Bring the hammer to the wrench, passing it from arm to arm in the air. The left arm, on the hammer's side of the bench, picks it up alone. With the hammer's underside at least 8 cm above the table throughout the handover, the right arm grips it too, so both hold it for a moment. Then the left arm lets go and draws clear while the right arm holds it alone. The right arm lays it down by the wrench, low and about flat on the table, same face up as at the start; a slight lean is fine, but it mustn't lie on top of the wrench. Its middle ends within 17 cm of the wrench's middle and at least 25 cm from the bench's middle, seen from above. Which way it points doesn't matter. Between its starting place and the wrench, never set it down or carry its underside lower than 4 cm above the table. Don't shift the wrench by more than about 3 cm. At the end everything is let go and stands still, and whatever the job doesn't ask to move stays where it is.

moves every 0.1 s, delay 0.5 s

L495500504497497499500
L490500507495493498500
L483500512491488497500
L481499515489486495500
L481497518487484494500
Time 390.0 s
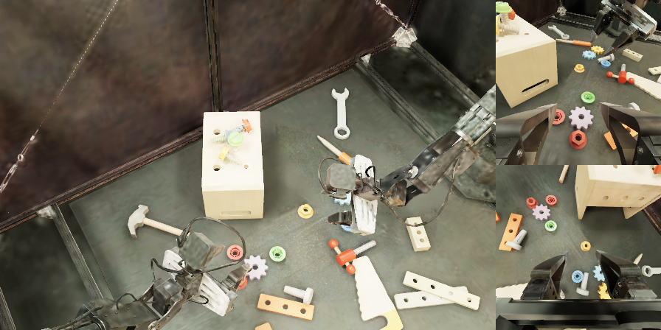C556 R538730374437575518505481598055 L494723344563542566425510565055

L482496519487484495500
L483496518487484495500
L483497517487484495500
L484496517487484495500
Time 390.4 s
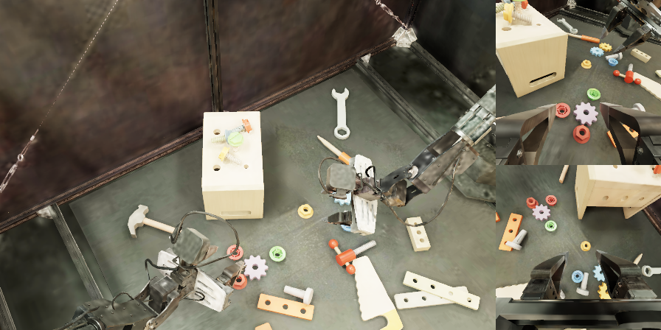C556 R538730374437575518505481598055 L489725346556548568418520554055

L484497516487484495500
L485498515487484495500
L485499515486484496500
L485499515486484497500
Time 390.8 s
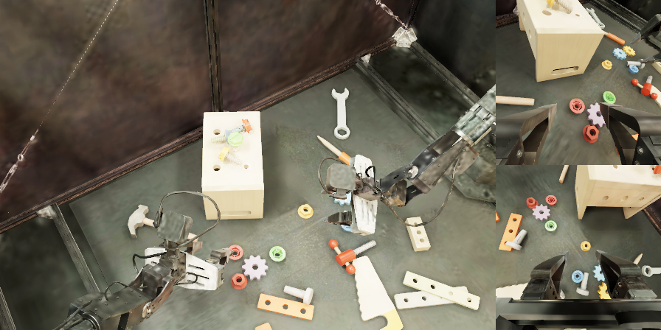C556 R538730374437575518505481598055 L482726351545557568411532532055

L485499515487485498500
L485500515487485499500
L485500515486484498500
L485500515486484498500
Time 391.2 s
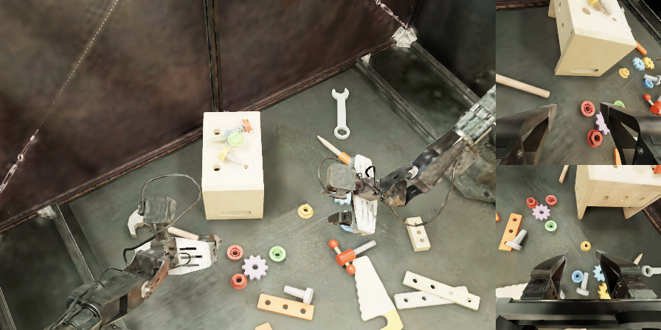C556 R538730374437575518505481598055 L476727355536567565410542507055

L485500514487484498500
L485499515487484498500
L485500514487485499500
L485500515487484499500
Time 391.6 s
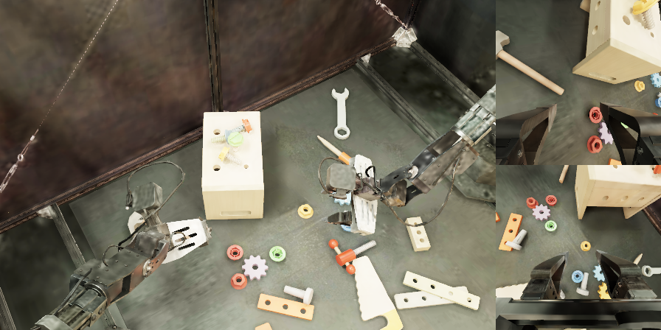C556 R538730374437575518505481598055 L471729359526578557412544480055

L485500514487484499500
L485500515487484499500
L484500515487483499500
L484501514487483500500
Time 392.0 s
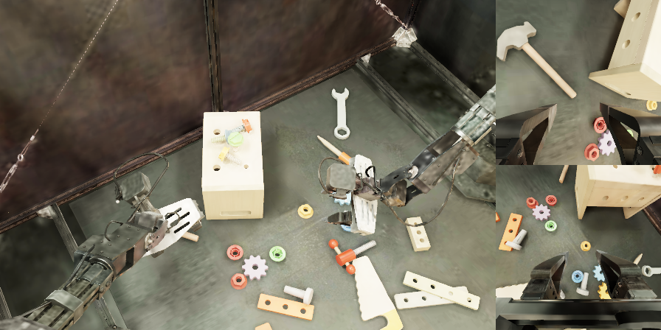C556 R538730374437575518505481598055 L466731362518587546420540456055

L484501514487483500500
L484502514487484501500
L484503514488484501500
L488499512493489501500
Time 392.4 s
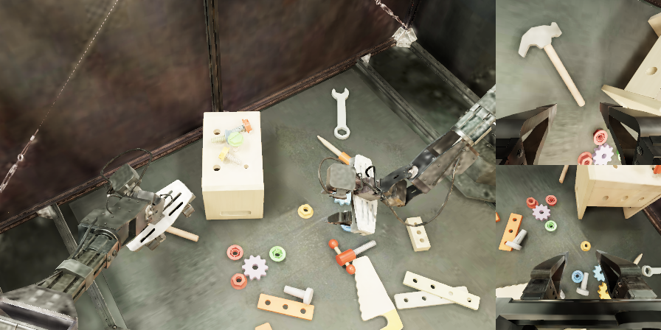C556 R538730374437575518505481598055 L461733365511594532432531434055

L490499511494491501500
L491500510494492501500
L491500510494492501500
L491499509496493501500
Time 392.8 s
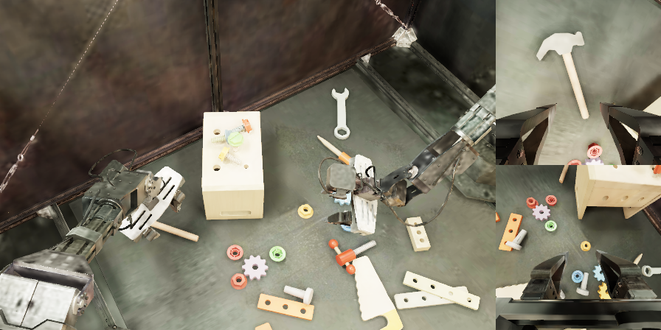C556 R538730374437575518505481598055 L456736368505599516447516417055

L493500508496494501500
L494501507496494501500
L495501506496495501500
L496499506497496501500
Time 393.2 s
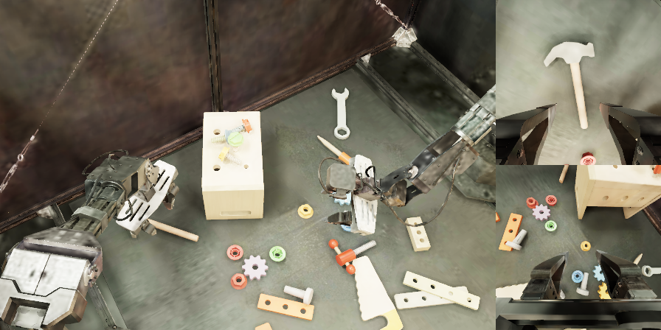C556 R538730374437575518505481598055 L453738370503600506456507411055

L496497505
L497495505
L498493505
L497494505
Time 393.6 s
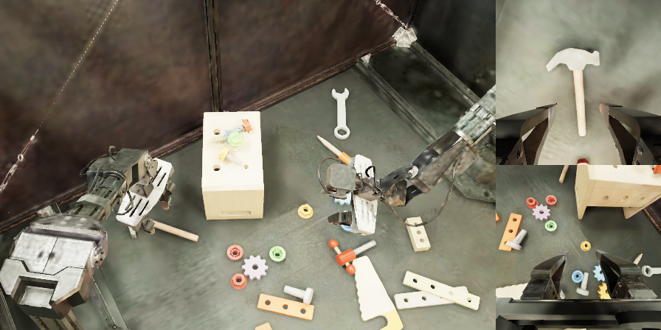C556 R538730374437575518505481598055 L452740371502600500462500408055

L498494504
L499495504
L499495503
L499495503
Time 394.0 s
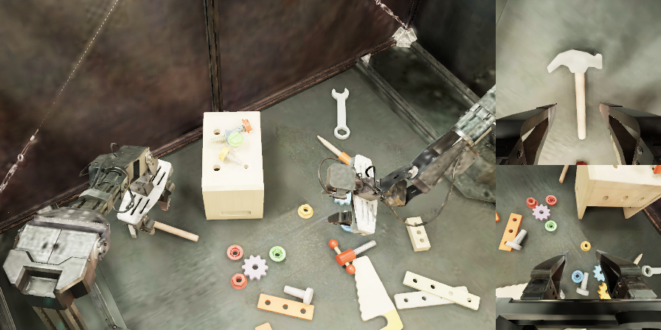C556 R538730374437575518505481598055 L451741372501600497463498407055

L499495503
L499495503
L499495503
L499495504
L499496503
L499496503
L500496502
L500496502
L499496502
L500496502
L500496502
L499496502
L500496502
L500496502
L500496503
L500496502
L500496502
L499499502
L498502501
L498504500
L498506498
L497509497
L497509496
L497508496
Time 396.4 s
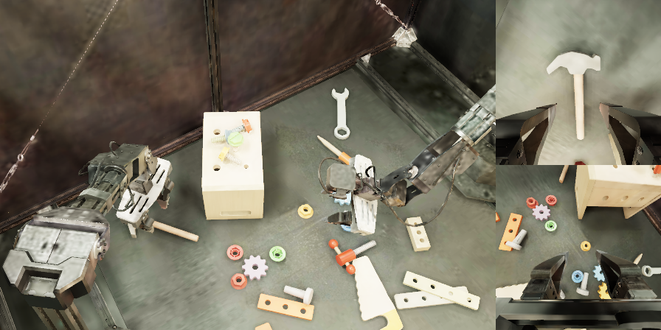C556 R538730374437575518505481598055 L451741372501600498464499407055

L498509496
L498509497
L498509496
L498509496
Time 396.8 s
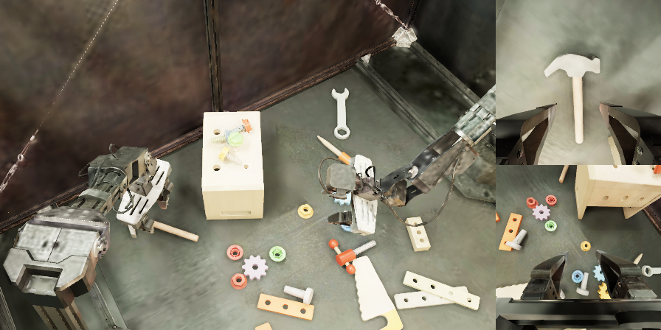C556 R538730374437575518505481598055 L451743372501600499464499407055

L498509496
L498510496
L498509496
L498507497
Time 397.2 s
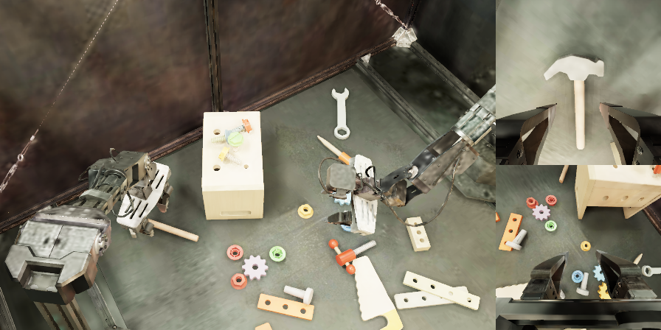C556 R538730374437575518505481598055 L450746372501600499465499406055

L498507497
L498507497
L499507497
L499507497
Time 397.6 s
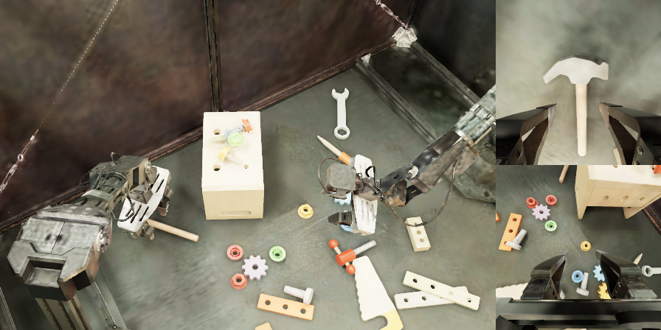C556 R538730374437575518505481598055 L450749371501600499465499406055

L499507497
L498507497
L500500500500500500500
hold
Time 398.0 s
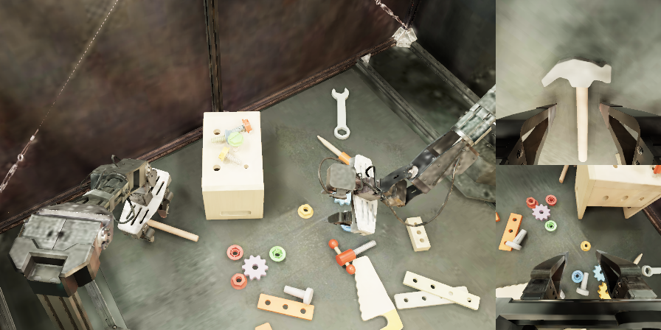C556 R538730374437575518505481598055 L450751371501600499465499406055

L500499499
hold
L500499499500500500460
L500498500500500500460
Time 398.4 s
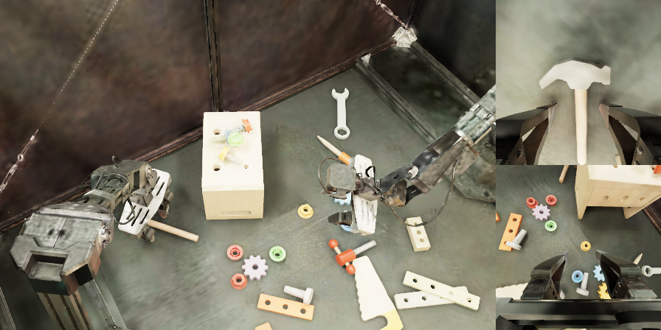C556 R538730374437575518505481598055 L450751372501600500465500406054

L500499499500500500460
L500499500500500500479
L500498500500500500489
L500499500500500500490
R502494503500499500500 L500487498500500500490
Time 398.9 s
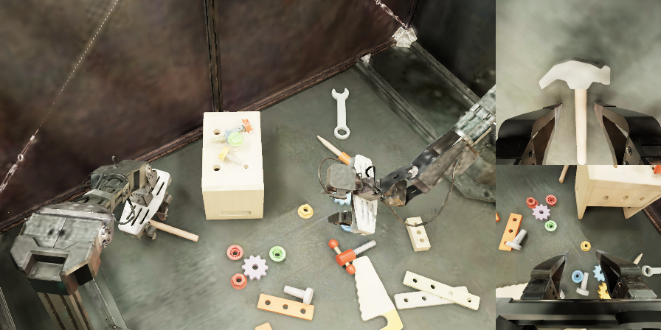C556 R538730374437575518505481598055 L450751372501600500465500406022

R505489506499498500500 L500474497
R506482508498497500500 L502462496
R506479510497497500500 L503456499
R505478510497496500500 L505454499
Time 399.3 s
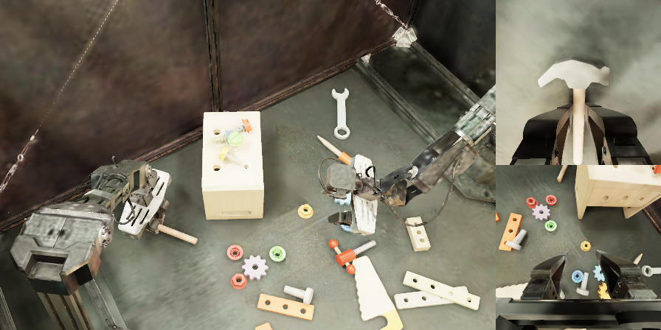C556 R538730374437575518505481598055 L450751372501600499465500406012

R503484507497498501500 L505467500
R504478509496496500500 L511459500
R506471513496493500500 L516445501
R505463518495492500500 L524435503501496500490
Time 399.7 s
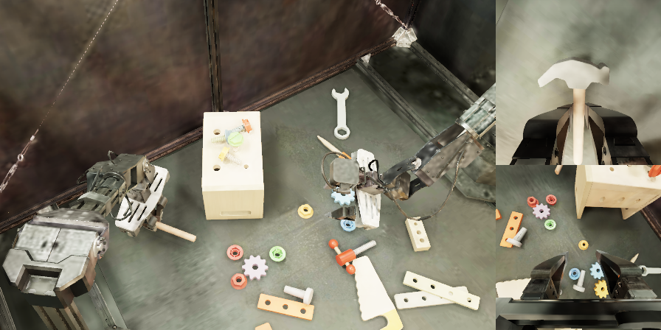C556 R540726376437576515501482598055 L450741370501600498465499406012

R503462519494492500500 L530433506502491500490
R501461518493492500500 L537440508501486500490
R497459516492492500500 L541444510501482500490
R493457516492492501500 L546453512501480500490
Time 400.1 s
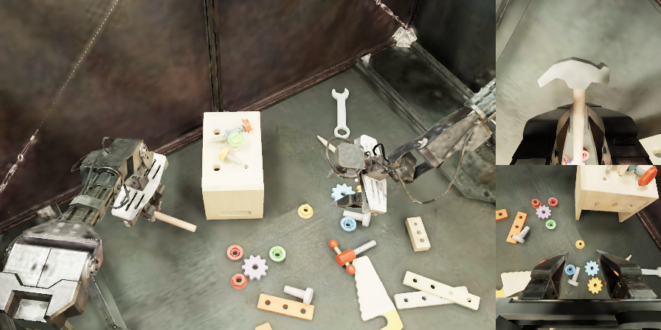C556 R542718379437577509494484598055 L452727370501600498466499406012

R490456515492492501500 L549462514500479500490
R488461513492493501500 L548473514501482500490
R486465511493494501500 L544481513500485500490
R486468509493495501500 L539485512501487500490
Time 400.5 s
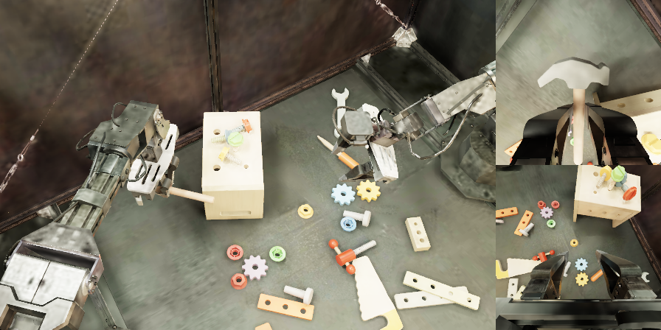C556 R544707387438579498481487597055 L464706372501600499484499401012

R484474507495496501500 L538490512501487500490
R483479506496497501500 L538493511501488499490
R484482504496497501500 L534495510501490499490
R485484503497497501500 L529496508500492500490
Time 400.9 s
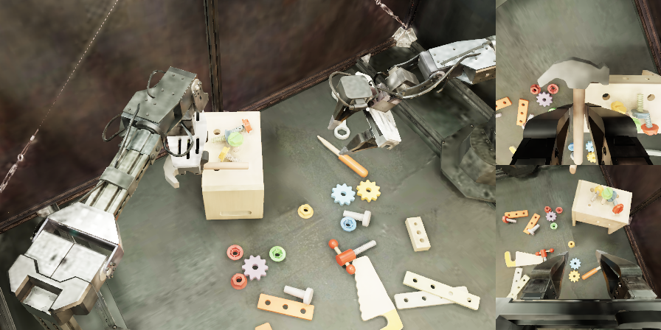C556 R541696393440579488472493596055 L480697378501600498509498400012

R489487502497498501500 L520496505501496499490
R490490500498499502500 L516496503501497499490
R490491500 L515496503501497499490
R490491500498499502500 L515498503501497499490
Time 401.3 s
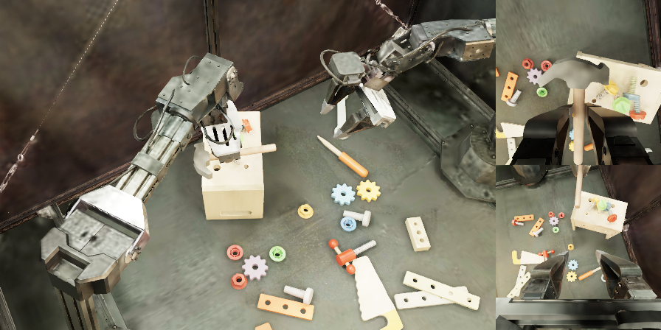C556 R537689396441579482467497594055 L492696382500600498526498403012

R490492500 L514497501
R491492501 L512496501501499499490
R491493500 L511496501501498499490
R492491500499498502500 L511495501
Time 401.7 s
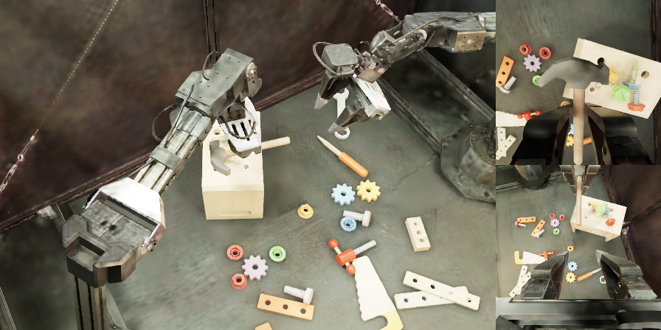C556 R535688397442579480466498594055 L497696384500600498532498405012

R492492500 L511495501501499499490
R493492500 L509495500
R494493499 L505495498
R495493499 L504494498
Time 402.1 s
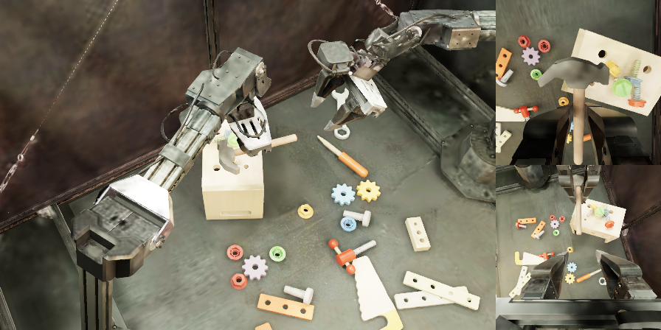C556 R533687398442579479465499594055 L501697386500600498535498406012

R495494499 L503494497
R495494499 L503494497
R495494499 L503494497
R495493499 L503494498
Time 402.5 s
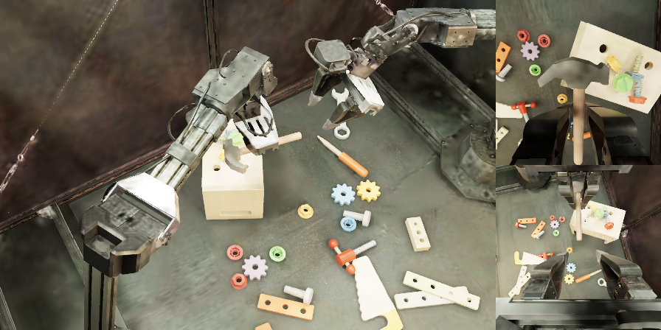C556 R532687398442579478464499593055 L503697386500600498536499407012

R495493499 L503494498
R496494498 L503494498
R495494499 L503494498
R496494499 L503494497
R496494499 L503494497
R496494499 L503494498
R496494499 L504495497
R495493499 L503494498
R496495499 L503494498
R497496500 L503494497
R498497500 L503494497
R498498500 L503494498
R498498500 L503494497
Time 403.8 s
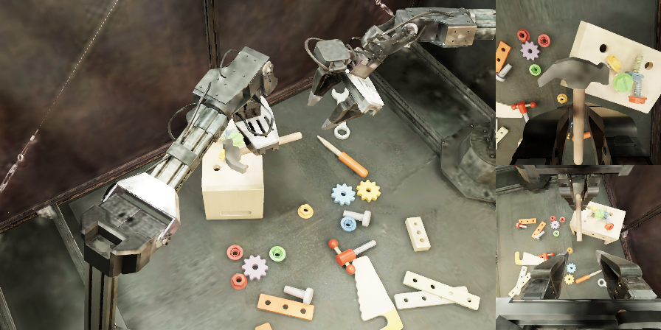C556 R532686398442578478463499593055 L503697386500600499537499407012

R498498500 L503495497
R498498500 L502495497
R498498500 L503494498
R498497500 L503494497
R499498500 L503494497
R498497500 L503495497
R490501495 L503495497
R482503490 L503494497
R478510487 L503494497
R479514484 L503494498
R482515486 L503495497
R487510489 L503495497
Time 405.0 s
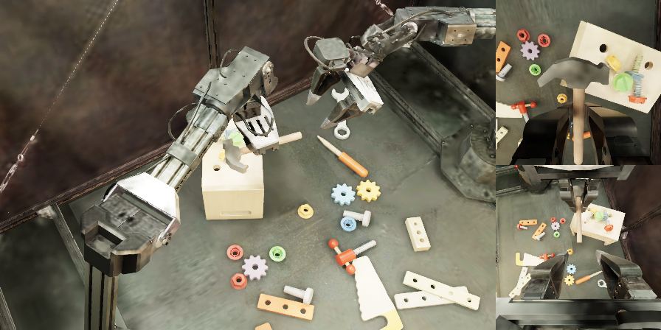C556 R530686398441578478464499593055 L503697386500600499537499407012

R490508491 L502494497
R493508493 L503495497
R494508494 L502495497
R496507494 L503495497
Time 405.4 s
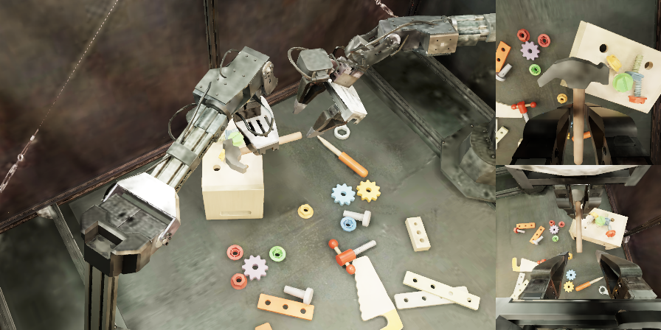C556 R523691395442578478464499593055 L503697386500600499537499407012

R498507494 L503494497
R499509494 L503494497
R499510494 L503495497
R500510494 L503495497
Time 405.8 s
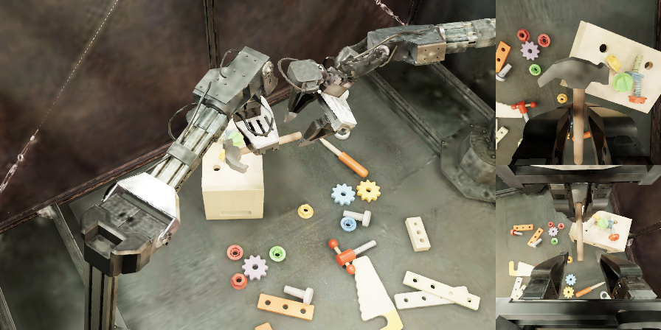C556 R520694393441578478464499593055 L503697386500600499537499407012

R502508495499499499460 L503495497
R503505495499499499460 L503494497
R503504496500500499460 L503495497
R503504497500500499478 L503495497
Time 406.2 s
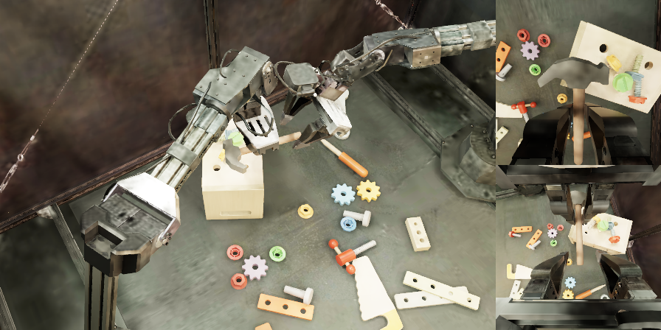C556 R518696393440577478464499593055 L503697386500600499537499407012

R503504497500499499488 L503494497
R502504498500500499488 L503495497
R503503498500500499488 L503494497
R503503498 L503494497
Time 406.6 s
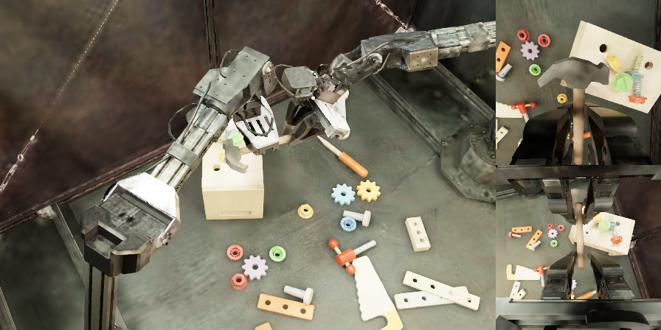C556 R518697392440577477464499593013 L503697387500600499537499407012

R503504498 L503494497
R502503499 L503494497
R503503498 L503495497
R502503498 L503495497
R503503498 L503494497
R503503498 L503494497
R503503498 L503494497
R503503498 L503495497
R502504498 L503494497
R502503498 L503494497
R502504498 L503494497
R503503498 L503495497
R503504498 L503495497
R503503498 L503495497
R503503498 L503494497
R503503498 L503494497
R503503498 L503495497
R503503498 L503494497
R502503499 L503495497
R502503499 L503495497
R502502499 L503495498
R501502499 L503494497
R502502499 L503494497
R501502498 L503494498
R501502500 L502494498
R501502499 L503494497
L503494497500500499540
R502502499 L502494498500500499540
L503494498501501499535
L502495498501501500515
R499498499 L501486498
R499498499 L500477496
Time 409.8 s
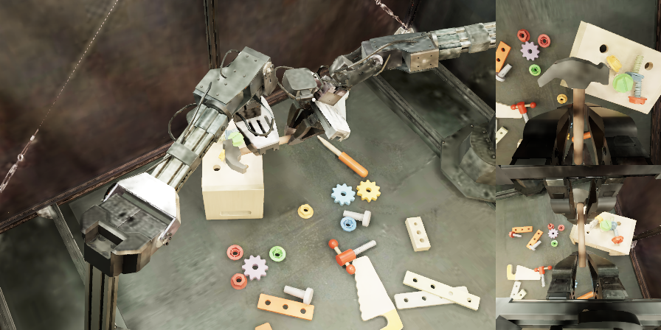C556 R519698392441577478464499593013 L503697386500600498537498407019

R499498499 L495469490504500497500
R499498499 L490465483508500495500
R499498499 L491470483508500495500
R507498503500504501490 L487476478510500493500
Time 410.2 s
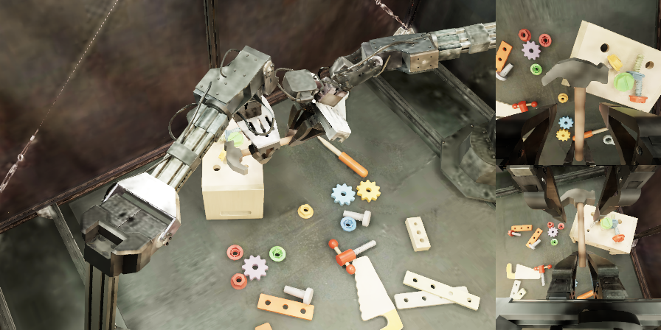C556 R519698392441578478464500593013 L503696386500600498537498407054

R514499507500508501490 L483483473511500492500
R513496507500507501490 L485486477509500493500
R519494510500510502490 L486490479508501495500
R526496515500516502490 L486496478506501496500
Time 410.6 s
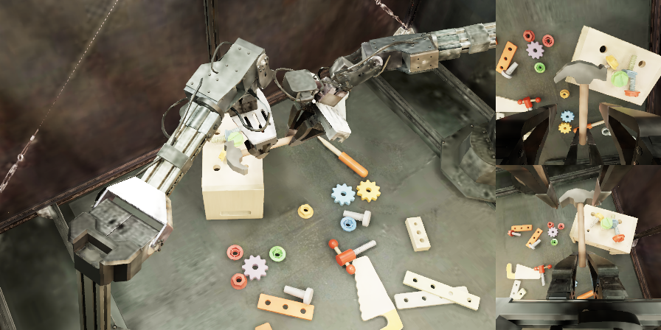C556 R519698392441578478464500593013 L501686382504600505537503407054

R531498517501520502490 L489497485505500497500
R531499517502520502490 L494499493
R530501516502520502490 L497502498
R528503517502520501490 L498501499
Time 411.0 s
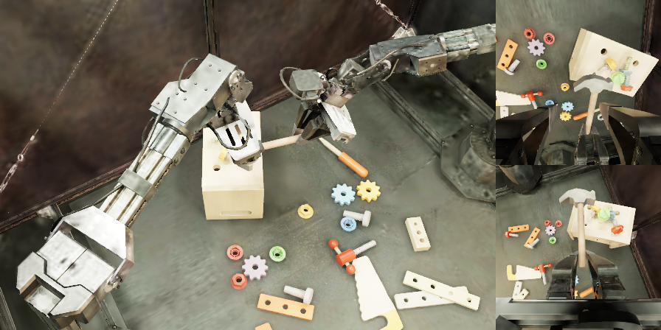C556 R524700395441579484474501597013 L496681374512598515537510408054

R527504516502520501490 L499502499
R527506517502520500490
R526507516502519500490
R525508516502520500490
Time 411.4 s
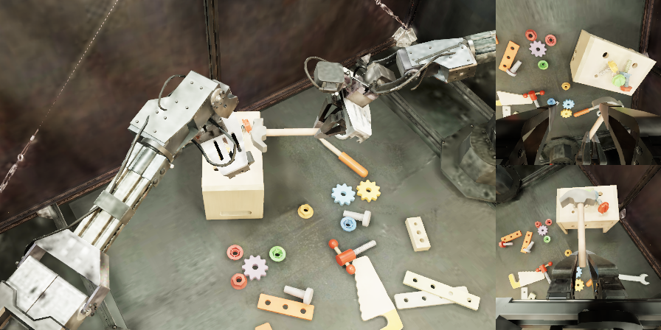C556 R536701400438579499502503600013 L494680371515597520538513408054

R525509516503520500490 L499501499
R525509515503520500490
R525511516503520499490
R524511516502520499490
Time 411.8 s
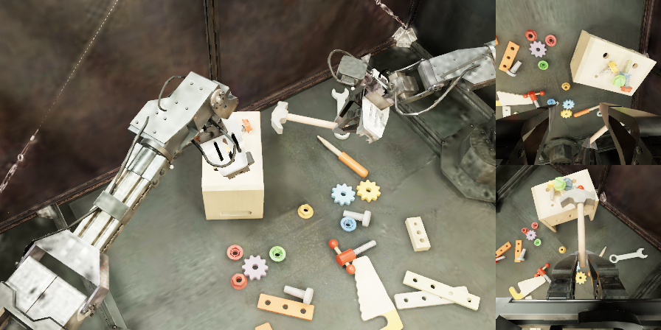C556 R546704406441579515529503595013 L494680371515597520538513408054

R524513516502520499490
R524514515502521499490
R524515515502521499490
R525517515502520498490
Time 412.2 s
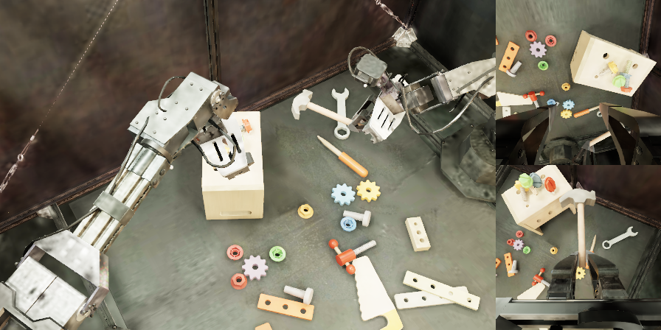C556 R555707411447579531554504584013 L494680371515597520538513408054

R524520516502520498490
R524521515503521497490
R525525515503521497490
R525527515502521497490
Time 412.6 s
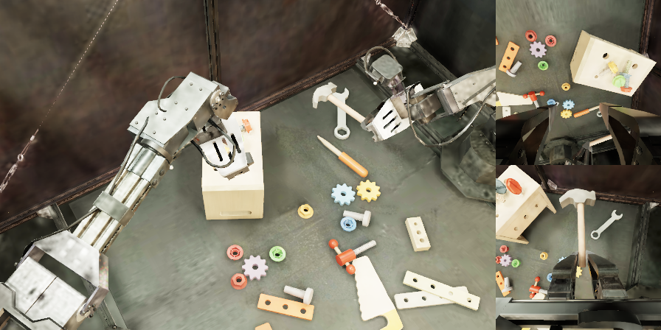C556 R563712415458580543575505566013 L494680371515597520538513408054

R525530515502519498490
R524533515502518498490
R518525513502513497490
R514527511502506498490
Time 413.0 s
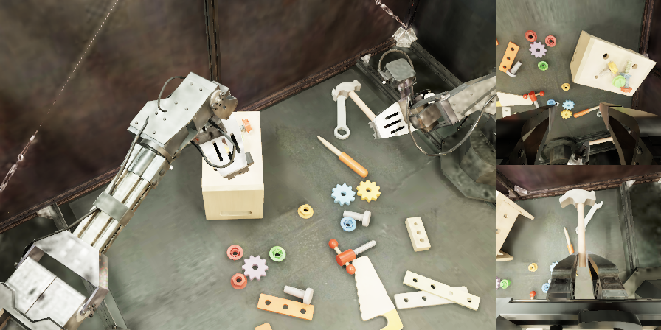C556 R572720420472581552590504542013 L494680371515597520538513408054

R513530510502502498490
R512531510
R510526509
R507522508
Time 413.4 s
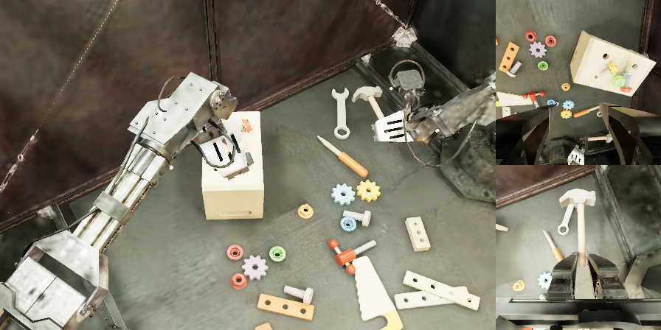C556 R580730423485581556598503522013 L494680371515597520538513408054

R505518507
R505515506
R504512506
R504511505
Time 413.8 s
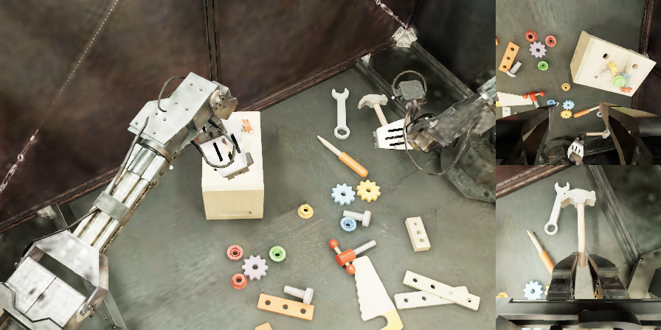C556 R583740425486581557598503520013 L494680371515597520538513408054

R503507505
R504507505
R503508505
R503509505
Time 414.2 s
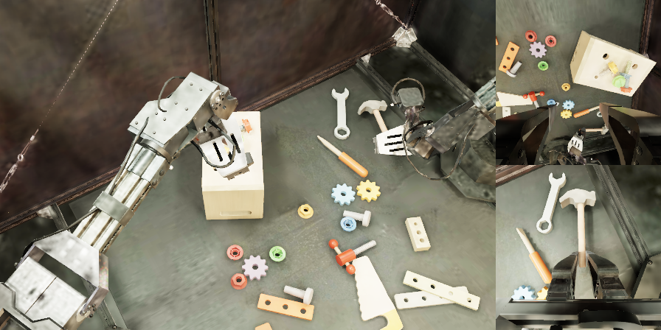C556 R584745426486581557598503520013 L494680371515597520538513408054

R503507505
R504504505
R503502504
R504502505
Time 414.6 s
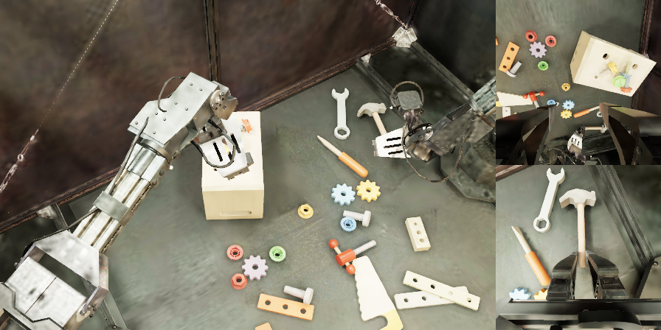C556 R584747426486581557598503520013 L494680371515597520538513408054

R503501505
R504501505
R504501504
R504501505
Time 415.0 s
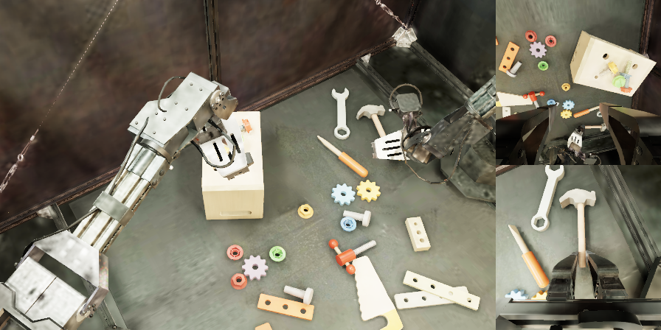C556 R584749426486581557598503521013 L494680371515597520538513408054

R503502505
R503501504
R504501505
R503501504
R503501504
R504501505
R504501505
R504501504
R504502504
R504502504
R503501505
R504501505
R504501504
R504501505
R504501505
R504501505
R504501505
R503501504
R504503505
R504505505
R504507504
R500500500500500500490
R500500500
hold
R502501502
R502500502501500499514
R502499502501500499506
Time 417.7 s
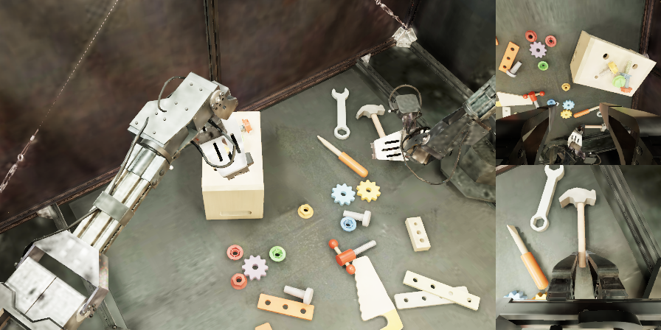C556 R584750426486581557598503520013 L494680371515597520538513408054

R502496503501500499512
R502495503501500499506
R501492503501500499516
R501490503502499499512
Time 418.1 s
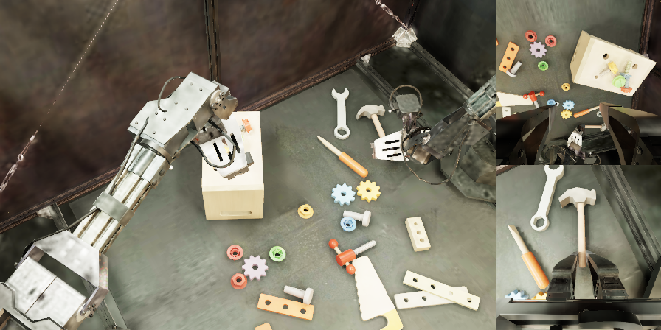C556 R584750425485581556598504520015 L494680371515597520538513408054

R501482501502500499523
R500476498501500499518
R500468489501499500510
R501464482
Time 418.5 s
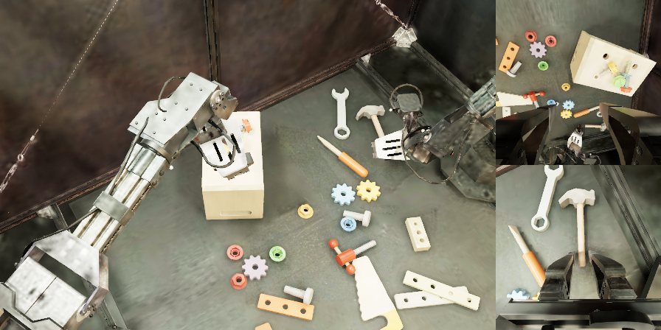C556 R584748425486582556598504520032 L494680371515597520538513408054

R502467479
R503472480
R501483487
R499491494
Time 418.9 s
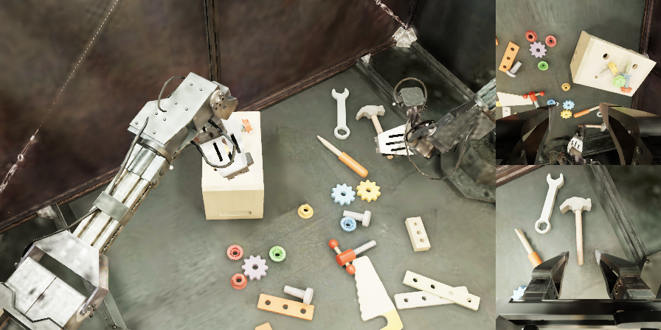C556 R585741425486581557598503519054 L494680371515597520538513408054

R498496499
R497497500
R497497500
R497497500
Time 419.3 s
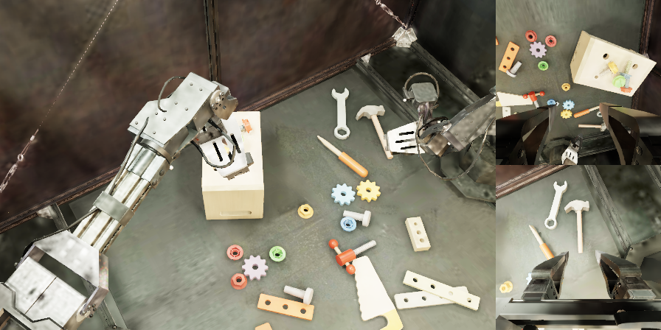C556 R587732418486581557598504519054 L494680371515597520538513408054

R497498500
R497497500
R497498500
R497498500
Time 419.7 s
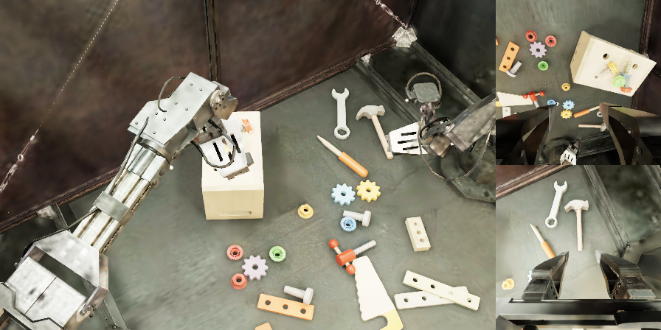C556 R587732418486581557598504519054 L494680371515597520538513408054

R497498500
R497498500
R497498500
R496497500
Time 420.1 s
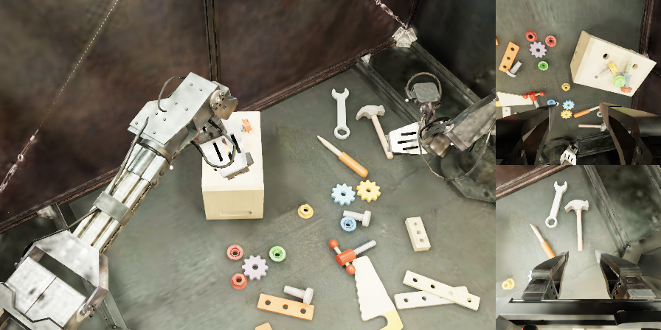C556 R587731418486581557598504519054 L494680371515597520538513408054

R497498500
R497498500
R497498500
R497498500
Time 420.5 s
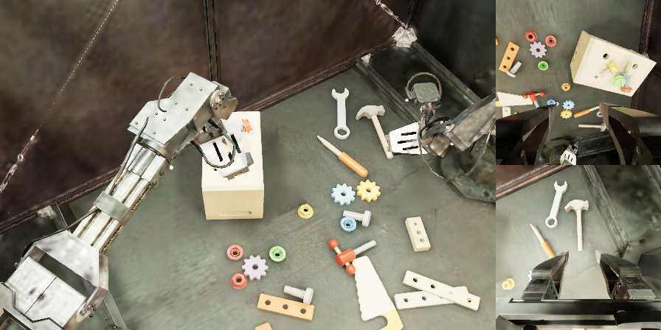C556 R587731418486581557598504519054 L494680371515597520538513408054

R497498501
R497498501
R497498500
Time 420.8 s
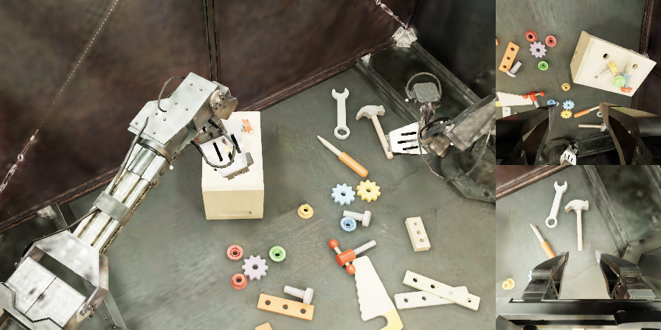C556 R587731418486581557598504519054 L494680371515597520538513408054

R497498500
R497498500
R497498500
R497498500
R497498500
R497498501
R497498500
R497498500
R497498500
R497498501
R497498500
R497498500
R497498500
R497498500
done
